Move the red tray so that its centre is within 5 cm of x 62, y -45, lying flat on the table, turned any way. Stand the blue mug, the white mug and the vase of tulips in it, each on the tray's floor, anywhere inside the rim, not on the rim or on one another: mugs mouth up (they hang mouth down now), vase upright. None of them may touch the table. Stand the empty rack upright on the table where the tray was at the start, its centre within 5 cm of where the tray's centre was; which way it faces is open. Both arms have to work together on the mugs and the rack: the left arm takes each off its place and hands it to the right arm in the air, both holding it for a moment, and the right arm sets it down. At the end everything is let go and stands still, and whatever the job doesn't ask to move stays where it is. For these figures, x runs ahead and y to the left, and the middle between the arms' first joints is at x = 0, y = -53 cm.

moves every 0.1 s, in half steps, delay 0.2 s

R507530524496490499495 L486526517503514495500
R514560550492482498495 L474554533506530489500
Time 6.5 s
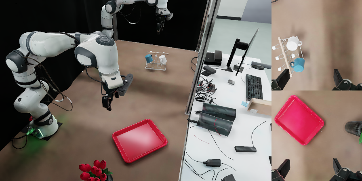C539 R472657418500600506468506405088e363609458 L556657653501600495462496408089e447609708

R520592576488476497490 L460582551508540483500
R517598580488474497494 L455588556509544479500
R518600578488472497488 L455592558509546479500
R520602578488470497493 L455592558509546479500
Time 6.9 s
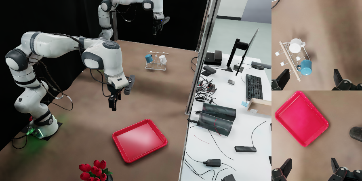C539 R476673431500600500485500401077e360608462 L549670661510600499438506422089e434605711

R522600578486470497488 L457588556509546479500
R520598578486472497494 L457588556509546479500
R522598578488472497489 L455588554509546479500
R524602579488472497494 L457588556509546479500
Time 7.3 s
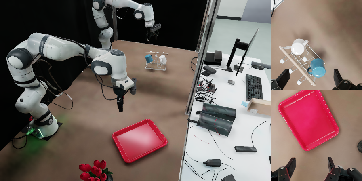C539 R480694448503600491507491401063e361608465 L540689673524597500417520449089e415603716

R524600577488472497487 L457588554508548481500
R524600579488472497493 L455588554508548481500
R524598579488472497487 L461578547506540483500
R526598577486472497494 L466568542506536483500
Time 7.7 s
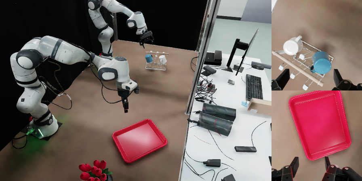C539 R485715466506598484528483406050e368610469 L532708684536593497408535482089e404605721

R522586568489476495490 L483532521502520490500
R520574560491478496500 L497508505
R510536527496488499500 L503490495
R505508505 L498496498
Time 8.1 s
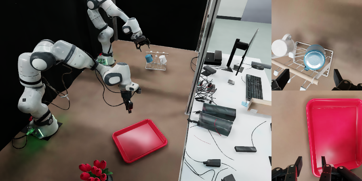C539 R489734481512597478546475415039e376614473 L527716690542590492409542497089e401605725

R504490493
R498494500
R497502503
hold
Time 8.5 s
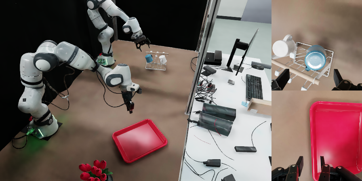C539 R489735481512597477546474415039e378616473 L527716689542591492409541497089e401605725

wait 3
R504536493 L513536499
R506574483 L523572497
R511608476498500498495 L532590495
R513610476498500498495 L532574495
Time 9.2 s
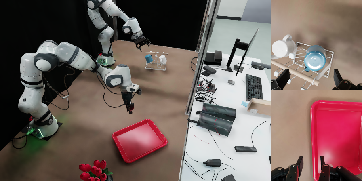C539 R489742480511597478546475415039e381618474 L529722689541591492409541497089e407605723

R510584482498500498495 L528546496
R510568484 L523540499
R511550486 L519534496
R508544490 L517530498
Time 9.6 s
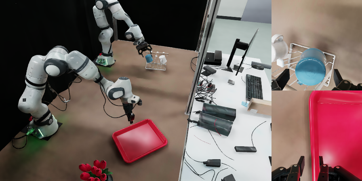C539 R491761476513597477546474415033e391625474 L534735689541591492409541497089e424603717

R508534493 L511516498
R506528493 L504506499
R505516497 L502500498502502500460
R504508499 L502500498502502500460
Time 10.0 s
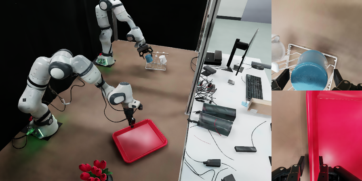C539 R492769474513597477546474415033e395630474 L536739688542591492409541497089e431604715

R502500500500500500466 L502500500502500500460
R500500500500500500466 L502500500500500500460
R500502500500500500469 L498504500500500502460
R500502500500500500478 L498502500500500502460
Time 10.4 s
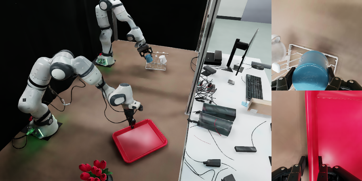C539 R493770474513597477546474415021e396631474 L536738688542591493409542498069e431604715

R500502500500500500482 L500502500500500500460
R500502500500500500482
R500502500500500500482
hold
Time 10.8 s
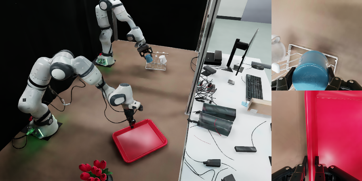C539 R493770474513597477546474415018e396630474 L536738688542591493409541498069e431604715

hold
R500478510500498500490 L498500500504506501490
R501454523500494500490 L498498500506514499490
R501454553500478500490 L498494498508520500490
R498472575500464502490 L501492496511522498490
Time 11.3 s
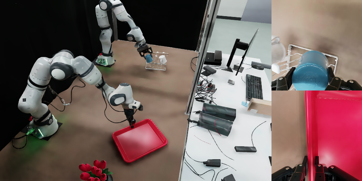C539 R493767476514596478547474416017e395630474 L536738688541591493409542503069e431604715

R499498590500456502490 L501488496511524498490
R502502593500452500490 L502484498511524496490
R504498593500452500490 L500484498511524496490
R504498593500452500490 L500486498511522496490
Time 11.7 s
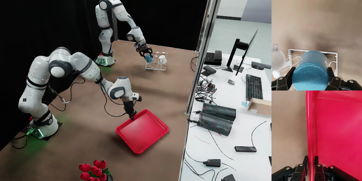C539 R493763494519597482571474435016e393628477 L536738688541591492412541522069e430604716

R504498595500452500490 L500484498509518498490
R506498593500452500490 L502482498507516497490
R504500593500452500490 L502464498504510499490
R506500593500452500490 L502452498
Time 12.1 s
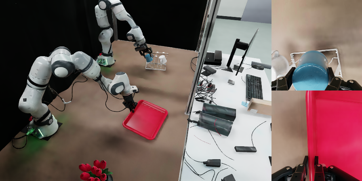C539 R494763511524597489588474460016e394629479 L535736687541591493416541536069e428603717

R504500595500452500490 L502438498
R504498593500452502490 L500438498
R503500587500454502490 L500438500
R505500579500458500490 L500438500
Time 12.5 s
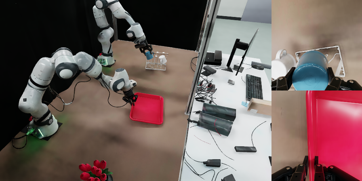C539 R494763534526597499597474498016e397633482 L536726687541591493417540539069e419603721

R502508564500470500490 L500438498
R501512551500480500490 L501440494498500502490
R503518542498486502490 L497452477492498508490
R501522543498488502490 L490462461485498513490
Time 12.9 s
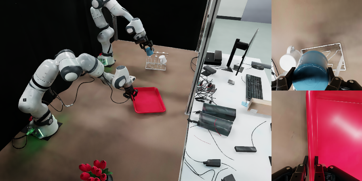C539 R495765548525597506595474519016e400638484 L536714687541591493417540538069e411604725

R500520527498492502490 L487480446480498516490
R498514508 L488490444480496518490
R501510494 L488498444480496518490
R499510496 L492496441480496518490
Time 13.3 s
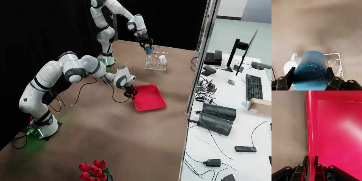C539 R495768554524597507594475524016e402642486 L533710678530594482411534531069e412604728

R498510498 L490496443478496518490
R498506500 L490496443477498520490
R498506500498500500515 L491496441477498520490
R498506500498500500515 L491496441478496518490
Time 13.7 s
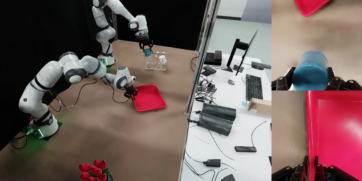C539 R495769553524597507594475525016e403643486 L530711666518593469406526523069e417604728

R498504500500500500515 L491494441478496518490
R500500500500500500509 L488496442478496518490
R493456496 L490494443480498518490
R479420491500504500500 L491494441480498518490
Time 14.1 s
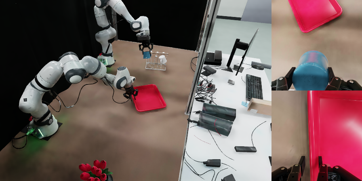C539 R495770553525597507594475524032e401641486 L527712654506589456403515516069e423603726

R478412489503532507500 L489494440477496520490
R483438484504558511500 L492496443478496518490
R498466491505566513500 L490496443478496518490
R502466492506568511500 L491494441478496518490
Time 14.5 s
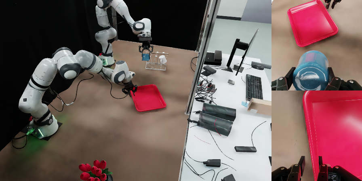C539 R492755551522598503598478502032e396634485 L524712643496582443401503512069e429604721

R501458488505570513500 L491494441478496518490
R498458489505570513500 L490494443478496518490
R498464491505568513500 L491494441478496518490
R498464489506568511500 L492494443478496518490
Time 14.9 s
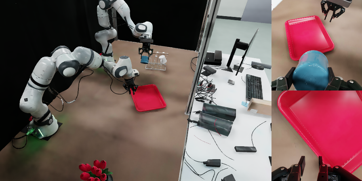C539 R492747549513599498586488451032e394632487 L521712631487571431401491509069e434604716

R498452489512566511500 L491494441478496518490
R499440494519564508500 L491492441476496517490
R498426502534520493500 L491494441478496518490
R494420511546478477500 L490494443478496518490
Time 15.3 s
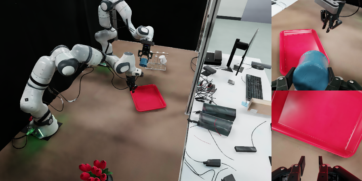C539 R493738547505600503552500415032e391629485 L519713619481558421403478508069e440606709

R485426513550458468500 L491494441478498518490
R486436509546452469500 L491492441478496518490
R494448519543458473500 L492494443478496518490
R495466511529472482500 L496492464486498509490
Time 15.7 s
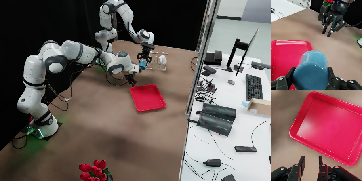C539 R492722550519591537573512433032e383619476 L516713608476542413406466509069e445609702

R494464509529474482500 L495492466486498509490
R493472515521480486500 L498486479490498508490
R499468514539486480500 L492492461485498511490
R500478516545488479500 L492494451481496514490
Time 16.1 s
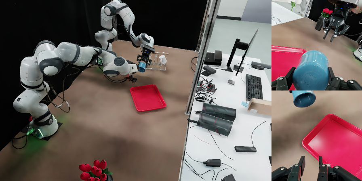C539 R492714553521578559586514451032e382618466 L514713601475532409409459511069e449612697

R501480515541492482500 L494492462485498511490
R504488509542502487500 L496498464488498510490
R505488526552510487500 L495484456481496514490
R507492526563516483500 L488492442478496518490
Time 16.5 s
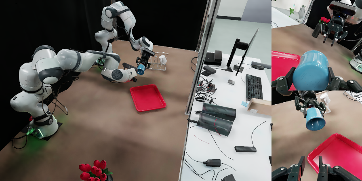C539 R492710555525556579590518460032e387627450 L513713594475521406413452512069e453615691

R508504512558514486500 L490502443480496518490
R506498511539510490500 L501488469486498509490
R503494515530508494505 L501486478489498506490
R504486517530508494505 L497488477488498508490
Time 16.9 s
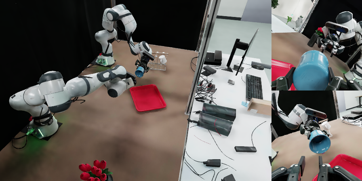C539 R494711558536519591588526460032e398652428 L510714584476506403419444517069e456619686

R505492507520508494500 L495492476490498506490
R503508495507504497500 L499496487
R498494498 L504486501
R497484505 L500486500
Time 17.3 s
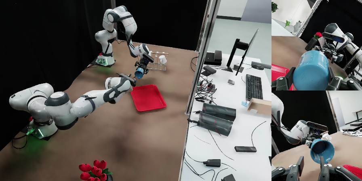C539 R495711560541505591587530460037e401671421 L510714581477500403420442518069e458621684

R497500503 L498492500
R500506500 L498494498
L500496500
R498494502
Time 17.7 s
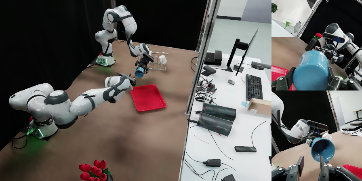C539 R494710561540506591587529460037e401669422 L510713581477500403420443519069e458621685

R498498500
hold
hold
hold
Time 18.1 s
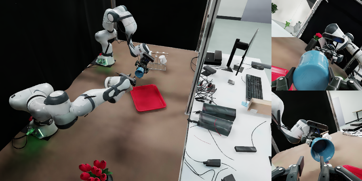C539 R494709561540506591587529460037e401671422 L510712581477500403420443519069e458621685

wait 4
R510502531502502500500
R519504564502504498500
R528510578
R530514568
R526500539
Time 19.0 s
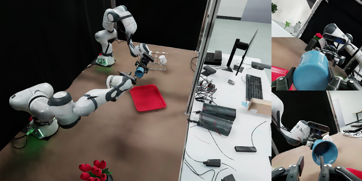C539 R496710571541505591587529460037e405674427 L510712581477500403420443519069e458621685

R520496529e514470538
R514504528e511468535
R516504530
R508502518
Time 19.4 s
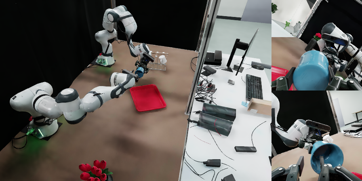C539 R500710578541504591587529459037e410675436 L510712581477500403420443519069e458621685

R505506505
R503504497500502502463
R502502500500502500463e499486504
R499500504500500500465e498482508
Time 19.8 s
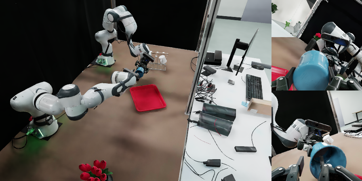C539 R502710580542505591586529459034e411672439 L510712581477500403420443519069e458621685

R502500502500500500475
R502502502500500502485
R502504500500502500492
R500504500500500500492
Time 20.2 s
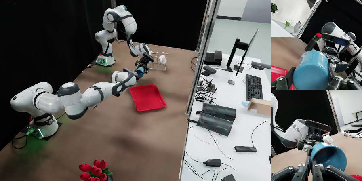C539 R501710580542505591586529459008e411670440 L510712581477500403420443519069e458621685

R500502500500500500492
hold
hold
hold
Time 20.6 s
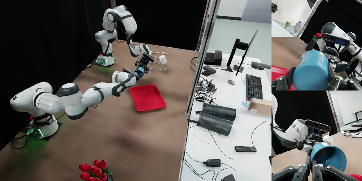C539 R501710580542505591586529459007e411671440 L510713581477500403420443518069e458621685

hold
hold
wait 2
L498498498500500502521
L498498500500500502521
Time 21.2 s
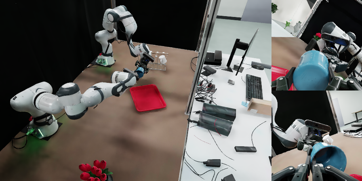C539 R501710580542505591586529459007e411671440 L510713581477500403420443519068e458621685

R500502498 L498498500500500500521
L503506503503500497513
R493494474496500501493e487464487 L516508540
R487494448491500502493e475444472 L521506572
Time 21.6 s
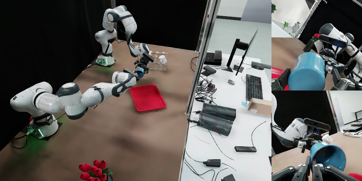C539 R501711580542505591586529458007e410669439 L509711580476499403421442520087e458621685

R502502427474502509493 L533502601511498496500
R517508432460502514493 L537502602523496491500
R517506471471500510493 L522500556518498492500
R510510484469500512493 L529502555527496488500
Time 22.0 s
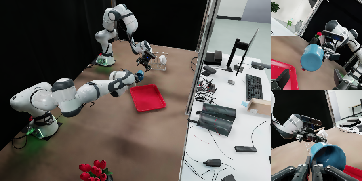C539 R503713566543523587584526452007e405656439 L516713598478508403419443514090e457617691

R514536464462502514493 L547518576541494482500
R516520463469502512493 L539500566532494486500
R505508487466500513493 L533490567529496488500
R510538472458504515493 L543524577543494483500
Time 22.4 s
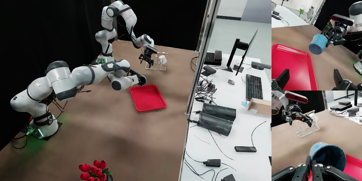C539 R506715561542542580582521446007e400639450 L523712609483527405414449501090e452612699

R517548461447504519493 L566508602552490479500
R513530476447504517493 L559490605547492480500
R514544474447504519493 L555508602550492478500
R516552463447504519493 L560512601552492479500
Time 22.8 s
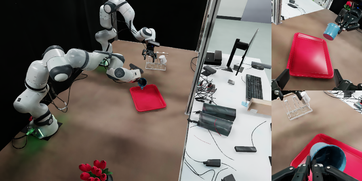C539 R508719557537571560579509440007e391626473 L535713629494559419408466481090e444607708

R518542463447506517493 L562504602552492479500
R515536470447506517493 L559502603549492480500
R514540474447506517493 L561504605549492480500
R519540471447504517493 L561502605550492478500
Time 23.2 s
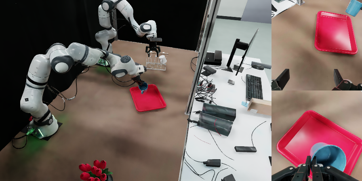C539 R510728550527592527577496437007e390629488 L547714650509583446406490468090e439606713

R519552471452504514493 L561500604550490478500
R516566473454504514493 L559500603550490478500
R511580486472502508493 L554502592545492479500
R510584494489502502493 L550500581541494482500
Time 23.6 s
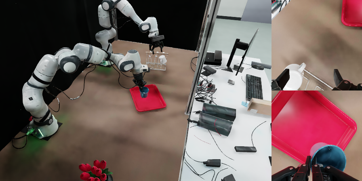C539 R512738544517598493577482439007e395639499 L560715672525594479409516463090e439605714

R506548493 L530500541523496491500
R500516492 L513498513507498495500
R498494500 L501500496
R494500499
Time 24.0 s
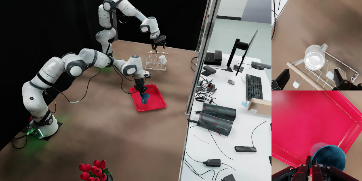C539 R514749544517598488577480439007e399648503 L566715682533594497411529464090e440606714

R497508497
R498508498 L504498501
R500504498
hold
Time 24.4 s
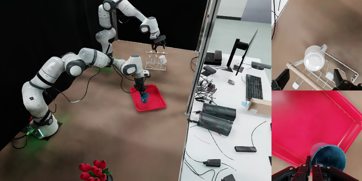C539 R513748544516598488577480439007e399647503 L566715682533594496411530464090e440606713

hold
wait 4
R502520500 L508536500
R502540500 L518574502500498498500
R502554500502500502493 L524590501
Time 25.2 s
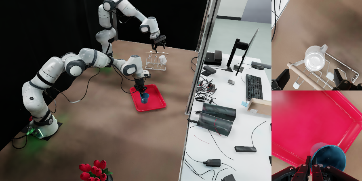C539 R513749543516598488577480439007e399648503 L566716682533594496411530465090e442606713

R504550501 L523574497
R504526501 L520544494
R502512502 L519536498
R500506502 L515532497
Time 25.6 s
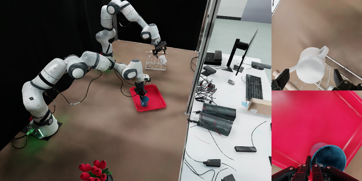C539 R513759543515598488577481439007e401652503 L571732682534594497412531464090e451611705

R500510502 L513528497
R500510502 L509514498
R500510502 L504504499
R500510502500500500527 L500498498500500498460
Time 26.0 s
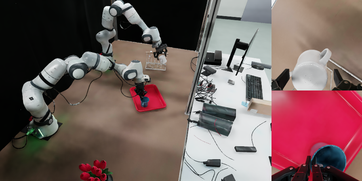C539 R513760543515598489577481439007e401653503 L573738682534594497412531464090e456613703

R500510502500500500527 L500498498500500498460
R500510502500500500526 L498498500500500500460
R500502500500500500517 L498498500500500500460
R500496500500500500509 L498498500500500500460
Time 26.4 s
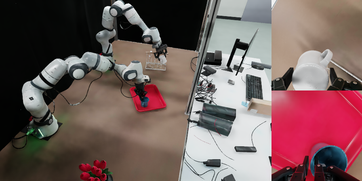C539 R513761543515598489577481439020e401653503 L573738682535594497412532464072e456613702

L500498500500500500460
L500498500500500500460
hold
hold
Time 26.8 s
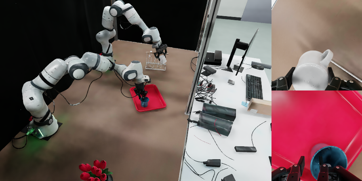C539 R513761543515598489577481439033e401651503 L573738682535594497412531464068e455613703

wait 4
R493462505 L500476498
R488422510 L498452498
R472396506518488502500 L498418498
R464404498534476501500 L498404500
R463428482545472500500 L498398498
R463436484546470498500 L495400493498500502490
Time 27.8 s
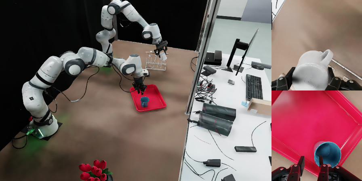C539 R510745546515599497581486443033e397643500 L573726681535594496412532464068e450610706

R464442506550474497500 L471438453481502512490
R469442510552482495500 L447474413465504521490
R472446516557490492500 L434504383454506525490
R474446525562496489500 L437506386452504522490
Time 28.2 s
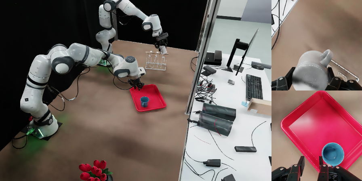C539 R503729544515591538591503458033e389626481 L567709673527595484410519461068e442606712

R477454532562504487500 L432504389452506524490
R482458535562508487500 L432504389452506524490
R485462540565512486500 L435504387452504522490
R489462541565516486500 L439506388452504522490
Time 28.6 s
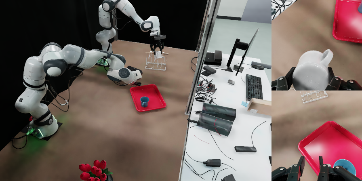C539 R498719550522565573591514460033e386621469 L552710649509587452408489462068e441606711

R489464539565516486500 L437506386452504522490
R490460537563516485500 L441504387452504522490
R492464529552514489500 L440504389452502522490
R495472523541512491500 L438506390452502522490
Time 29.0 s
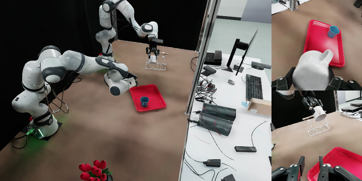C539 R495712558535524590588525459033e388624460 L538711625494566425412462473068e444608707

R499480516522504495500 L438506390452502522490
R503490507507502497500 L440504391452504522490
R504490499 L442504391452504522490
R502490502 L444504391452502522490
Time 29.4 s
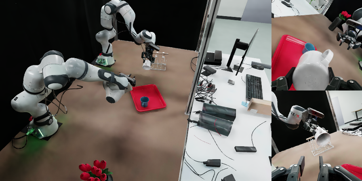C539 R494710560541507591586529459033e391627455 L523711602482535408420440493068e450612700

R502492500 L450504403458500522490
R502494498 L457504415463500519490
R502494500 L483498455480500508490
L503500488494498501490
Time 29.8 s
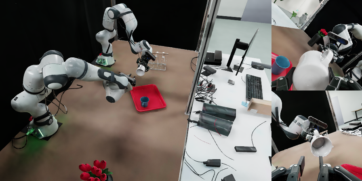C539 R494709561541507591586529459033e391627455 L511712584477506403430430512068e458618692

L511496506
L502496502
L498504498
L503504497
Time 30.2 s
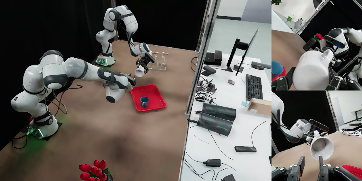C539 R494708561541506591586529459033e391627455 L510711581477500403431429516068e461620690

L504502499
hold
hold
hold
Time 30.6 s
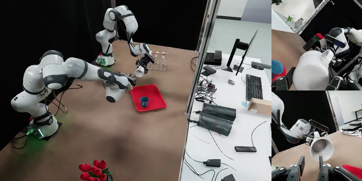C539 R494708561541506591586529459033e392628455 L510712581477500403431429516068e461620690

R510502531502500498500
R519504562
R526510575
R527508563
R524500540
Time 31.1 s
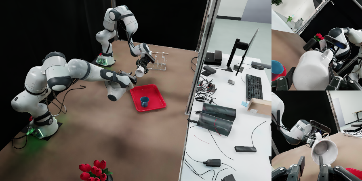C539 R497709571540505591587530460033e396631457 L510712581477500403431429516068e461620690

R519502533
R514504530
R514504528
R509502514e504502521
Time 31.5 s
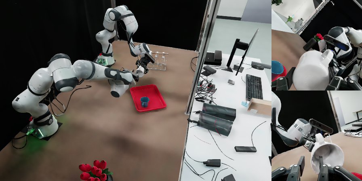C539 R501709578540505591587529460033e400636461 L510712581477500403431429516068e461620690

R505502505e499496516
R500498500502502498466
R498498500502500498466
R498500500500500498469
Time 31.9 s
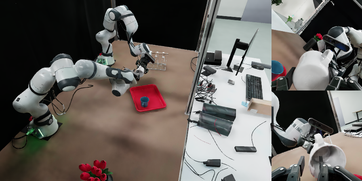C539 R502710580541505591587529459031e401637463 L510712581477500403431429516068e461620690

R500500500500500500478
R500498502500500500488
R500498500500500500491
R500498500500500500491
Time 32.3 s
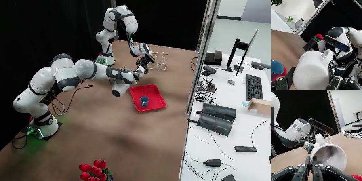C539 R502710580541504591587529460008e401637463 L511712581478500403431429516068e461620690

R500500500500500500492
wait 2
L498500500500500500522
L498500500500500500522
L500500500500500500522
L505500503500500500514
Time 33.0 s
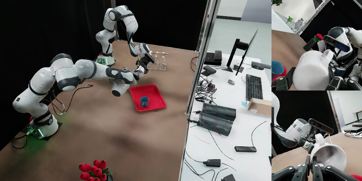C539 R502710580541505591587529460008e401637463 L510712580477500403431429516076e461620690

R490502481494500501492 L513500536
R482504461487500501492 L516500565
R486514470470498506492 L527498594505498503500
R495524495457496509492 L530496599509496504500
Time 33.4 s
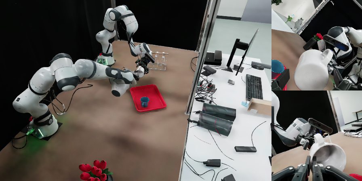C539 R501711577541509591586527458008e399635465 L512712587477500403431429516090e461619692

R504532517446496511492 L539496603521492509493
R504530517446496511492 L547500611530488515493
R507534504448496511492 L554498618533486516490
R505536503450496512492 L550496615531486515500
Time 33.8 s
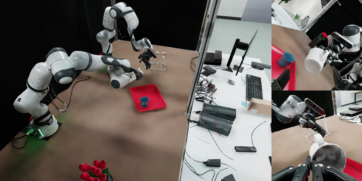C539 R500716577538542583586517452008e394629472 L521712609483512402436423501082e457615701

R505536503448498511492 L551502614531488515492
R505532503451498510492 L551500614533488516500
R506520501466498507492 L531498566521494509500
R506526499463498508492 L531496566519494508495
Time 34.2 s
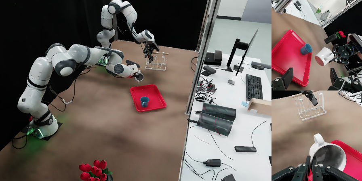C539 R501722578532570564587506451008e390628486 L532712633490534406446419477073e451610709

R510532494455498509492 L538508586526490514495
R507536504444498510492 L560500626533486516491
R507532514447498509492 L555490623531488515495
R513536499445500508492 L550500609531488515492
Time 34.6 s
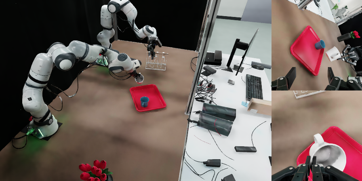C539 R501727578527585545588498452008e388630496 L539713649493547412454420461067e449609712

R517534496445500508492 L554504610533488516495
R511546505449498507492 L554502616533488516490
R511560505453498508492 L556498617531488517495
R515578499472500504492 L555500614531488517491
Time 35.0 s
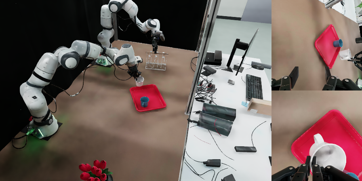C539 R501734580519598505590485458008e390643511 L552712677495568427469429436057e451609716

R512582501489500502492 L554502616531488517500
R507548495 L548500601528490514493
R503514495 L540498587524492511500
R500494500 L523500546515496507500
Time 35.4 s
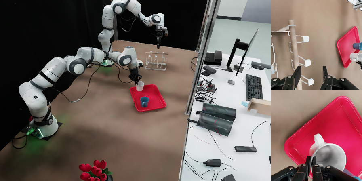C539 R503749579517598492590481461008e394658518 L563712700492582443483442420047e457612717

L508500512
R498508498 L499502494
R500508500
R502504500
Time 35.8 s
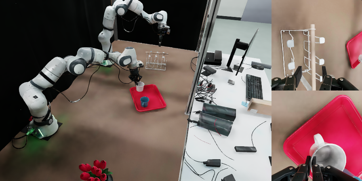C539 R502748580517598492590481461008e394658518 L565712706490585448486447416045e461614717

hold
hold
hold
hold
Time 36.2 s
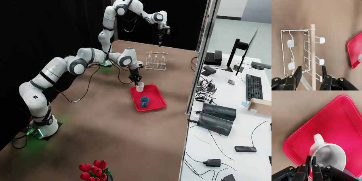C539 R503748580517598493590481461008e394659518 L565712706491585448486447416045e461614717

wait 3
R500520500 L498528481498498500500
R500540500 L498556465498496498500
R502554500 L497570458500498498495
R502552500 L498558465500498498495
R502528502 L499536475
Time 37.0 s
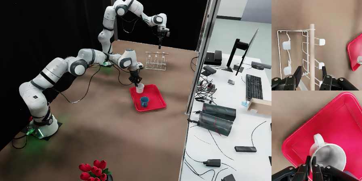C539 R502756579517598492590482461008e394661518 L565722700492585448487447416043e462615715

R502512502 L496532481
R500506500 L498528483
R498512498 L499524485
R500510500 L499514494
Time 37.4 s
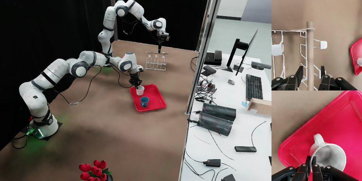C539 R503760580517598493590482461008e395664519 L564729696493585447488447416040e464616713

R500510500 L498504498
R500510500500500500526 L500498500500502500461
R498510498500500500526 L500498500500502500461
R498508498500500500525 L498498500500500500464
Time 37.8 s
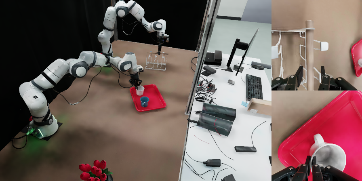C539 R503760580517598493590481461008e395664519 L565731695493585447488447416036e465617713

R500500500502500500517 L498500500500500500475
R498498500500500500508 L498500500500500500484
L500500500500500500486
L500500500500500500485
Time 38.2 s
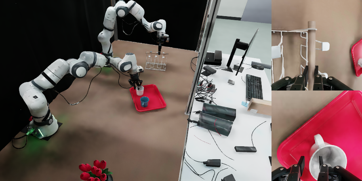C539 R503761580517598493590482461034e395664519 L564730695493585447488447416015e465617713

L500500500500500500485
hold
hold
hold
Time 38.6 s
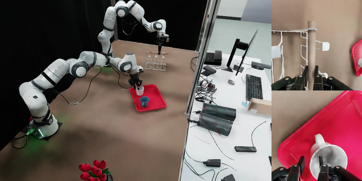C539 R503761580517598493590482461034e395663519 L564730695493585447488447416015e464616713

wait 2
R493462503 L500462500
R489426506 L500424500
R478398487509518506500 L493390486
R477404466518534510500 L487390477
R483426447524540511500 L469432434500504502490
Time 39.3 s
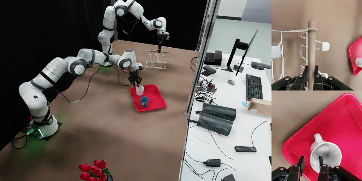C539 R500748580516599494588483456034e393655517 L564718694493585447487447416015e460614714

R482434453524542511500 L457458396
R478438460522542511500 L448484374500504500490
R482434459523542509500 L448490380
R483432455525542509505 L449494386500502500490
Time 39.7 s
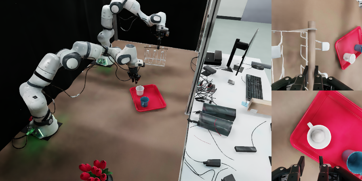C539 R497732570508599507570499429034e388639509 L556708675491585448485447417015e450609714

R481432455524542511505 L450494383
R481434457524542511505 L451492377500502500490
R482434459524542511500 L451490379498502500490
R483432457525542509500 L450490381498504500490
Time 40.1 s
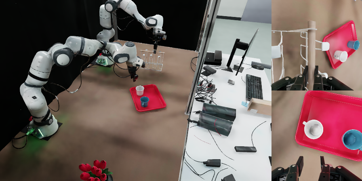C539 R495719561506598520547515413039e383628500 L546707653490585448483447417015e444607712

R483430455525540509500 L452492381
R481432457525542509500 L453492379500502500490
R483434457524542511500 L453492379
R485432458523542509500 L455492378498502500490
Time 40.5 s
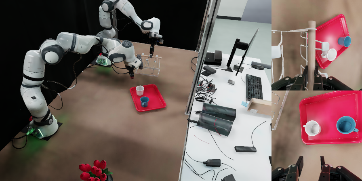C539 R491703551508593537511536407039e374617489 L534706625488585449480447417015e441607707

R484430460523542509500 L455492378498504500490
R483438464521536509500 L453492377
R485448468519530508500 L455492378500502502490
R495474485509516504500 L457492378500502500490
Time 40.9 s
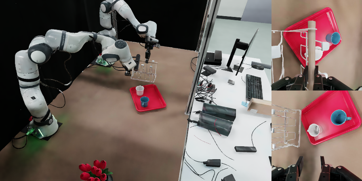C539 R488688542515587548480550416039e365610481 L523705599487585449478447418015e442608701

R498494498 L457492378500504500490
R503504507 L456492376
R505502503 L453492377500502502490
R503498503 L456492376500504500490
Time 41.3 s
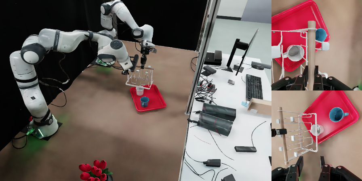C539 R487686539516585550473553419039e361608477 L512704574485585449476447419015e445612691

L458492376
L463492389500502500490
L466494404
L486494450
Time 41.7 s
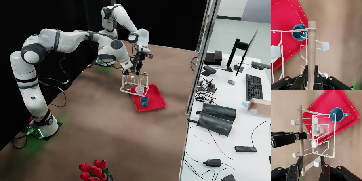C539 R487685540516585550473553419039e362608478 L501704549484585449473447420015e448618681

L501494486
L507496508
L503496505
L497496497
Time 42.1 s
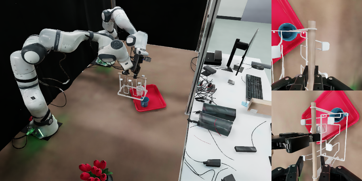C539 R487685540516585550473553419039e362608478 L500704544484585450473447419015e449622676

L498496498
R500500500500500500505 L502496498
hold
hold
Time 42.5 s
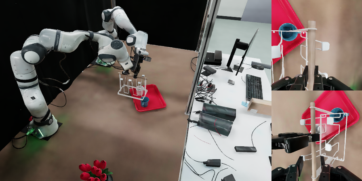C539 R487685540516585550473553419041e362608478 L500703543484585449473447420015e449622676

hold
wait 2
R502526517500504500496
R507552532
R510566539500504498495
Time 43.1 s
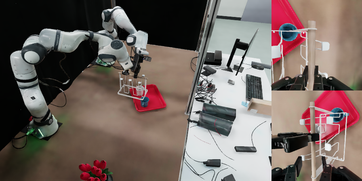C539 R487686540516585550473553420043e363609479 L500703543483585449473447420015e449622676

R511554533
R507532522
R506528518
R507526516
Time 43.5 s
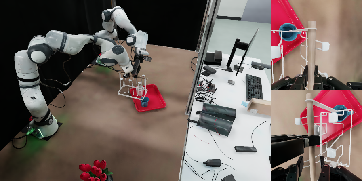C539 R489698547518585550472553420038e367611483 L500703543483585449473447420015e449622676

R507524514
R504510509
R501502504
R500498500500502500461
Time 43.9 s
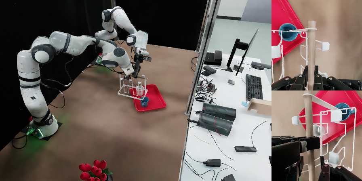C539 R490703550518585550472553420038e369612485 L500703543483585449473447420015e449622676

R500498500500502500461
R500500500498500500464
R500500500498500500474
R498500500500500500483
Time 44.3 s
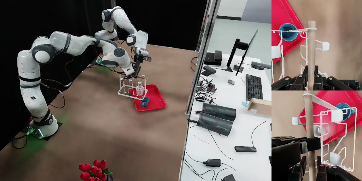C539 R490703550518585550471553420017e369613485 L500703543483585449473447420015e449622676

R500500500500500500485
R500500500500500500485
R500500500500500500485
L500500500500500500526
R500498500 L500500500500500500526
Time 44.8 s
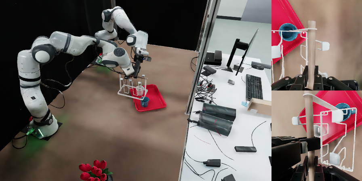C539 R490703550518585550472553420014e369613485 L500703543483585450473447420015e449622676

L500500500500500500525
R502494502 L499504504502502500515
R502494502 L505474522502502500506
L512442537
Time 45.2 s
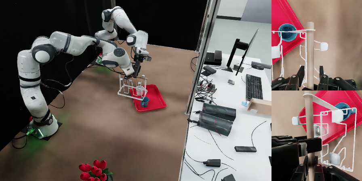C539 R490703550518585550471553420014e369613485 L500703543483585449473447420041e449621677

R494498472 L517420561
R486498444 L516424569504500499500
R493500402 L520444588513500495509
R504498386 L522454605520500492509
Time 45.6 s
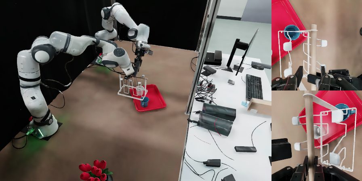C539 R490703547518585550471553420014e369612484 L503690551483585450473447420041e447617682

R517500377 L525462620524500493515
R517502377 L526468622526500493508
R515500376 L527474621526500491514
R515500374 L525472618526500491508
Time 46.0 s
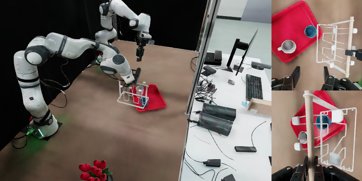C539 R492703519518585549471553420014e367610476 L509680576488593464471462412059e441610693

R517498375 L524470622526500491515
R521500376 L526470622526500491508
R521502376500496500490 L527470621524500491514
R521502378 L524472622524500491508
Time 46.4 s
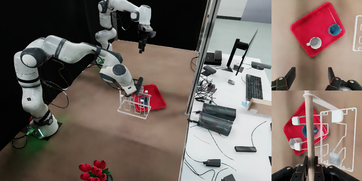C539 R495703492518585549471553420014e370611471 L515673601494598482469481407076e437607701

R521500376 L522474607522500493513
R521502376 L519478590520502494506
R519514383 L511490545511502496500
R519526394 L503498515
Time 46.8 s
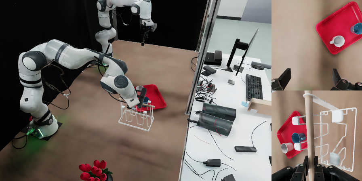C539 R499703465518585549472552419014e377615466 L519667623499600498468498405090e433605706

R516552428
R512568454
R507582487
R504582499
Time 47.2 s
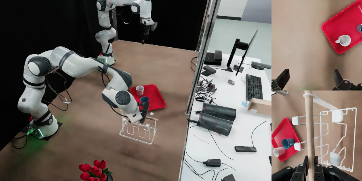C539 R502713447517585550472552419014e385621462 L520667625500600500468500405090e433605707

R501568504
R502554502
R502528500
R500514500
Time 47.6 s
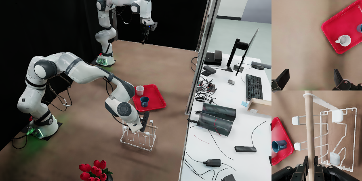C539 R502728447517585549472552419014e390625462 L520667625500600500468500405090e433605707

R500506500
R502508500
R502508500
R500508500
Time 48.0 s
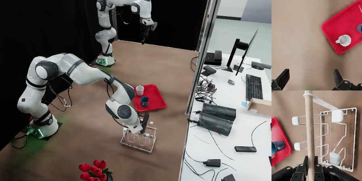C539 R502730447517585550472552419014e391626462 L520667625500600500468500405090e433605707

R500506500502498500525
R500506500502498500525
R500506500502500500525
R500506500500500500517
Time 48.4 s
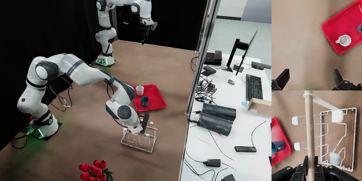C539 R502730447517585550473553420023e391626462 L520667625500600500468500405090e433605707

R498504502500500500508
R498502500
hold
hold
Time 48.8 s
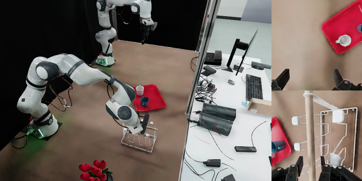C539 R502731447517585550473553420040e392626461 L520667625500600500468500405090e433605707

hold
hold
hold
hold
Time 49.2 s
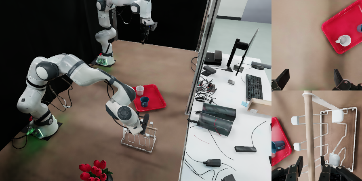C539 R502731447517585550473553420040e391625461 L520667625500600500468500405090e433605707

R495462485
R492426472
R504382472490484500500
R522372484482470500500
R543376499474462498500
R546382498472460498500
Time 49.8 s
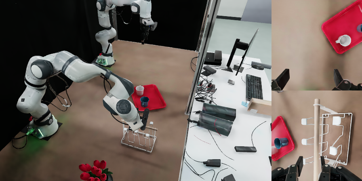C539 R502714442515587548480550415040e388623460 L520667625500600500468500405090e433605707

R518392463473460492540
R494396435476462489540
R454436400487474485540
R431466395494484482537
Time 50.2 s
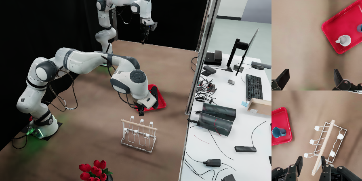C539 R508687436508595530512529405051e390625459 L520667625500600500468500405090e433605707

R419494394498490481528
R420496398500492482520
R424494399500492482511
R425496395500492480500
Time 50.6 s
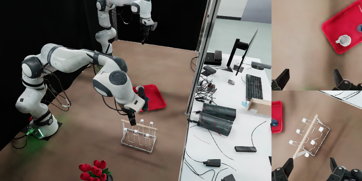C539 R492681413517594529524524406086e378617455 L520667625500600500468500405090e433605707

R422494397500494480500
R424492399502494482500
R426492398500492482500
R426494398502492480500
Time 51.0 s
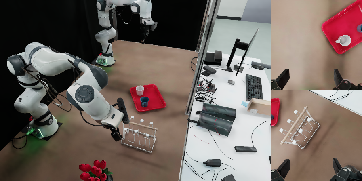C539 R476679390529591529532520407088e368612450 L520667625500600500468500405090e433605707

R424492397502492480500
R424492397502492480500
R429492396500492482500
R431494395500492482500
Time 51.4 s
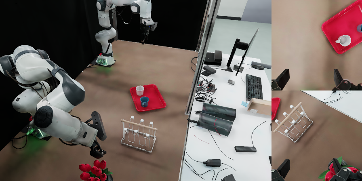C539 R459678368540586531539515409088e364612444 L520667625500600500468500405090e433605707

R429490394500490482500
R427490394500490482500
R427492392502492482500
R429494392502492480500
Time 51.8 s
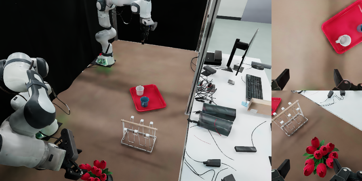C539 R443677345549581533546509412088e364618432 L520667625500600500468500405090e433605707

R434518400506492471500
R440544409510492463500
R473590453517494459500
R507614495519494459500
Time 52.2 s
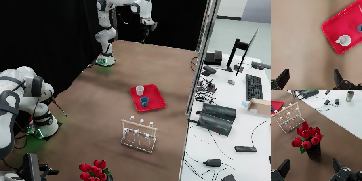C539 R428681325562568539551502414088e362629416 L520667625500600500468500405090e433605707

R538624533521498462500
R538618541520502465500
R532614542520502465500
R532616540520500465500
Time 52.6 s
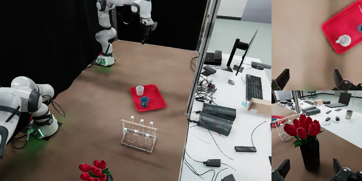C539 R431706328577541549553501415088e361640405 L520667625500600500468500405090e433605707

R533604536517500469500
R526588530516500473500
R513538513507500485500
R504506501
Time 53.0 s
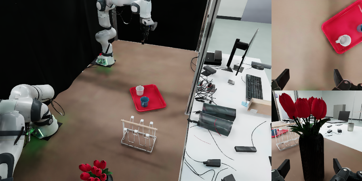C539 R437728337583516553553501415088e362650399 L520667625500600500468500405090e433605707

R501486494
R500494500
R502506502
R502504500
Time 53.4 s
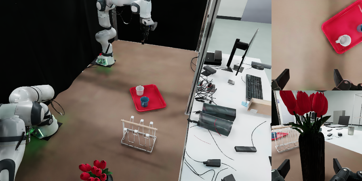C539 R438729337584514553554500416088e362653397 L520667625500600500468500405090e433605707

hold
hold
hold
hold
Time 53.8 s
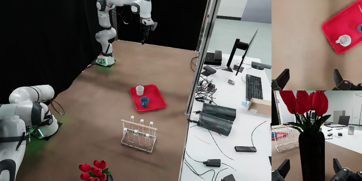C539 R438729337584514553554500416088e362653397 L520667625500600500468500405090e433605707

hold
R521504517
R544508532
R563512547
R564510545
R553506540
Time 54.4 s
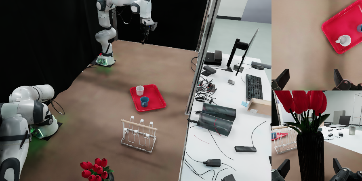C539 R446731343583514553554500416088e365652399 L520667625500600500468500405090e433605707

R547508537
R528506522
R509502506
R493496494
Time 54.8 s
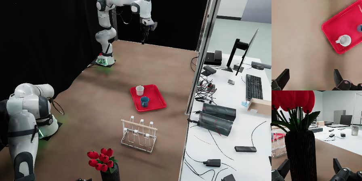C539 R456733350583514553554500416088e369649403 L520667625500600500468500405090e433605707

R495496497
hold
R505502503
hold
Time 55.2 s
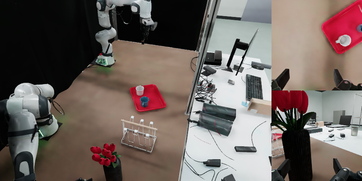C539 R455732350584514553554500416088e369649403 L520667625500600500468500405090e433605707

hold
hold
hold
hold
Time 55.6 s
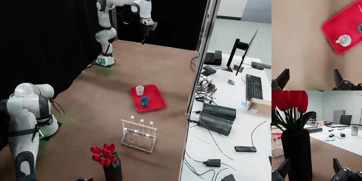C539 R455732350584514553553500416088e370649403 L520667625500600500468500405090e433605707

R502498521502492500500
R503494544502482498500
R508494557502478500500
R510496557500478500500
R518500557500482500500
R527502553500488500500
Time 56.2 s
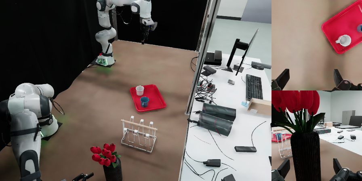C539 R456731359576513563564501423088e371649404 L520667625500600500468500405090e433605707

R535506545
R537506539
R522502519
R505500503
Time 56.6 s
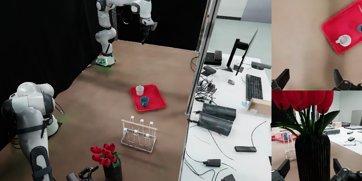C539 R463732370571513569570501428088e374648406 L520667625500600500468500405090e433605707

R497500495
hold
hold
hold
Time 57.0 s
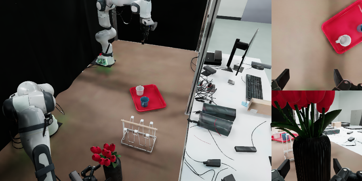C539 R463732370572513569569501428088e374647407 L520667625500600500468500405090e433605707

hold
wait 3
R512502511
R522506523
R525506526
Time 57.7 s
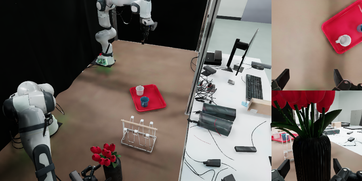C539 R464732371572513569569501428088e375647407 L520667625500600500468500405090e433605707

R520502519498500500500
R507498506
R503498503
R501500504
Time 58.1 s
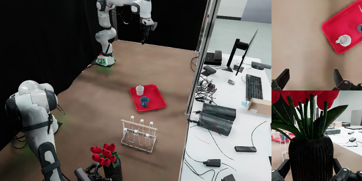C539 R468733375571513569569500428088e377647409 L520667625500600500468500405090e433605707

R503498505
R503498503
R503498503
R503500503500502500491
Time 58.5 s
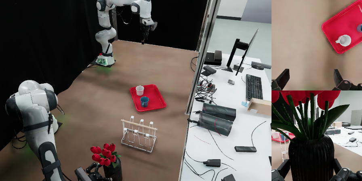C539 R468733375572513569569500428088e377646409 L520667625500600500468500405090e433605707

R503500503500502500491
R502498502500500500491
hold
hold
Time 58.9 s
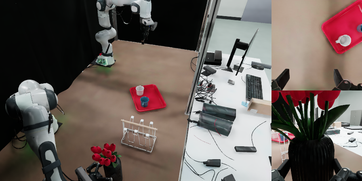C539 R469733376572513568569500427088e377646409 L520667625500600500468500405090e433605707

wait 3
R500494500
R500488500
R500482498
R500478500
R500478502
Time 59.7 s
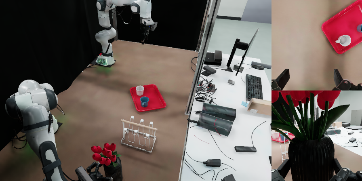C539 R469732376572514568569500428088e377645409 L520667625500600500468500405090e433605707

R500480502
R501476504
R501472506
R507448524
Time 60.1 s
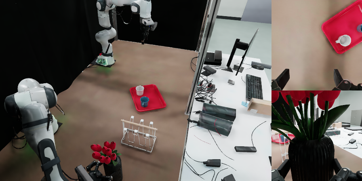C539 R469728376572514568569500428088e376642411 L520667625500600500468500405090e433605707

R512428537
R522400558500498502490
R524390567500498502490
R525388573500496500490
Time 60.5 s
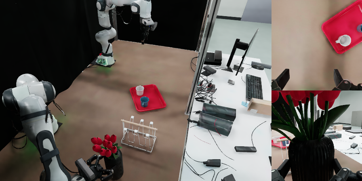C539 R472715383571514569570500428088e373634417 L520667625500600500468500405090e433605707

R523394573
R528404580500498500490
R532410589500498500490
R540426605500496500490
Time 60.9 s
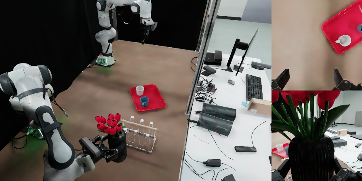C539 R477693398569514571572500431088e368621430 L520667625500600500468500405090e433605707

R543438612502496498490
R545458622502496498490
R546468627502496498490
R545482629500496500490
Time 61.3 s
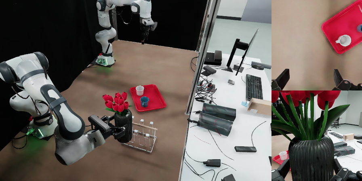C539 R486680422565514575575500434088e364613442 L520667625500600500468500405090e433605707

R548490627
R548496625500498500490
R548496627502496498490
R548494627502494498490
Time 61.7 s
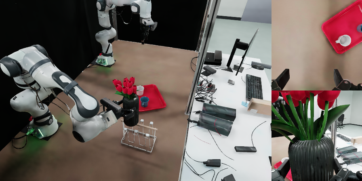C539 R495678450562515577578500437088e363610451 L520667625500600500468500405090e433605707

R550496626500496498490
R552496626500496498490
R554496627500496498490
R552496626502494500490
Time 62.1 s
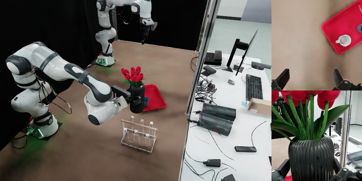C539 R505678478558514580581500441088e366610456 L520667625500600500468500405090e433605707

R553496624502496500490
R554498627500496498490
R554504627500496498490
R553516624502494500490
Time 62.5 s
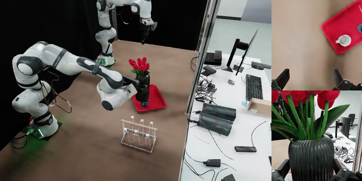C539 R515678506555514582583500445088e374613460 L520667625500600500468500405090e433605707

R553524622502496500490e564540535
R551538614500496498490e566546537
R549548613500496498490
R546566596500496498490
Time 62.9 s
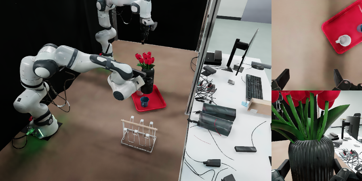C539 R524684532551514585586500449088e385621465 L520667625500600500468500405090e433605707

R545578586
R537588584502498500490
R537588584502498500490
R531586562500498498490
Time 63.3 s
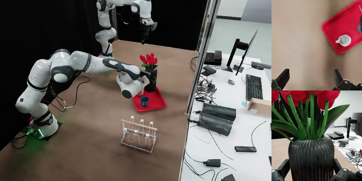C539 R531701552548514586587501451088e398634472 L520667625500600500468500405090e433605707

R525584542
R513578517
R507576506
R504564501
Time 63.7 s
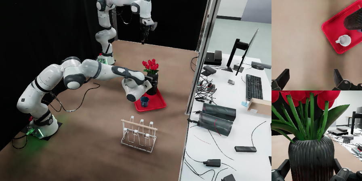C539 R535720562547514587588501452088e407648476 L520667625500600500468500405090e433605707

R504550501
R504524501
R503510503
R502502502
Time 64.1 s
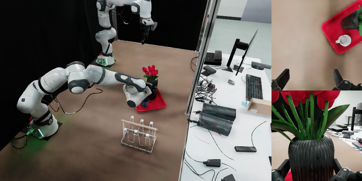C539 R535732562547514587588501452088e411655477 L520667625500600500468500405090e433605707

R502506502
R502506500
hold
R502506500493498503514
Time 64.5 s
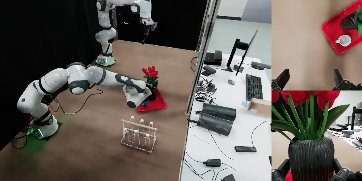C539 R535733562547514587588501452088e411656477 L520667625500600500468500405090e433605707

R500512500486498507500
R498516498477500513500
R497516497472500514500
R494510499484500509500
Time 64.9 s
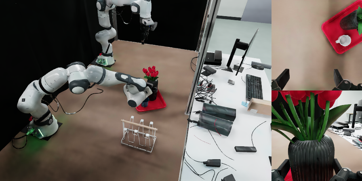C539 R536734561546523586588500453089e410655479 L520667625500600500468500405090e433605707

R497508497
R497508495514500493500
R498504498523500487500
R498506498519500490500
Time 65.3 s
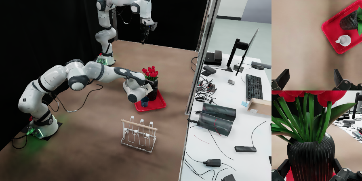C539 R535734562545529584588500453089e409653481 L520667625500600500468500405090e433605707

R498506498
R499498504
R499500506
R498506500
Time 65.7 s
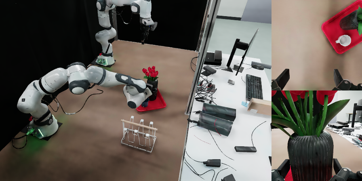C539 R536734561547518587588500453089e411656478 L520667625500600500468500405090e433605707

R498506498
hold
hold
hold
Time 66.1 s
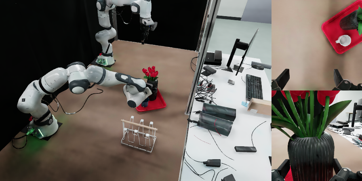C539 R535735561546519587588500453089e410655478 L520667625500600500468500405090e433605707

R491496484495500503500
R482490469493500505500
R472476451493500505500
R467468446493500503500
R464470441
R464466441495500503500
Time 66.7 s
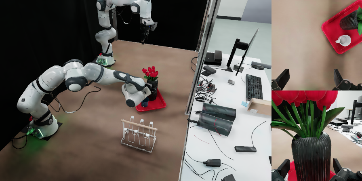C539 R531731553546524585588500452089e407647475 L520667625500600500468500405090e433605707

R477480466
R492492492
R500506510
R502508502
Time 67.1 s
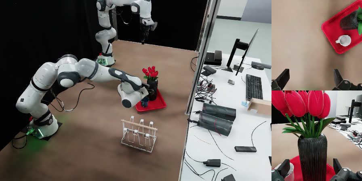C539 R527726545546526585588500453089e403639471 L520667625500600500468500405090e433605707

R505498497
hold
hold
hold
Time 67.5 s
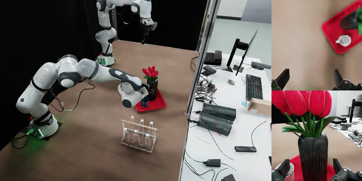C539 R527726545546526585588500453089e403640472 L520667625500600500468500405090e433605707

hold
hold
hold
hold
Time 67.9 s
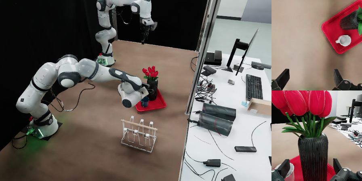C539 R527727545546526585588500453089e403640472 L520667625500600500468500405090e433605707

hold
hold
hold
hold
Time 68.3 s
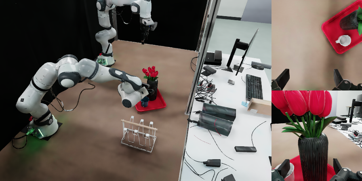C539 R527727545546526585588500453089e403640472 L520667625500600500468500405090e433605707

hold
hold
hold
hold
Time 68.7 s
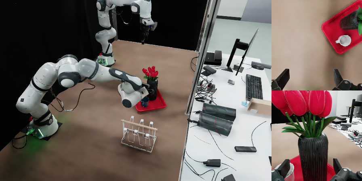C539 R527727545546526585588500452089e403640472 L520667625500600500468500405090e433605707

done
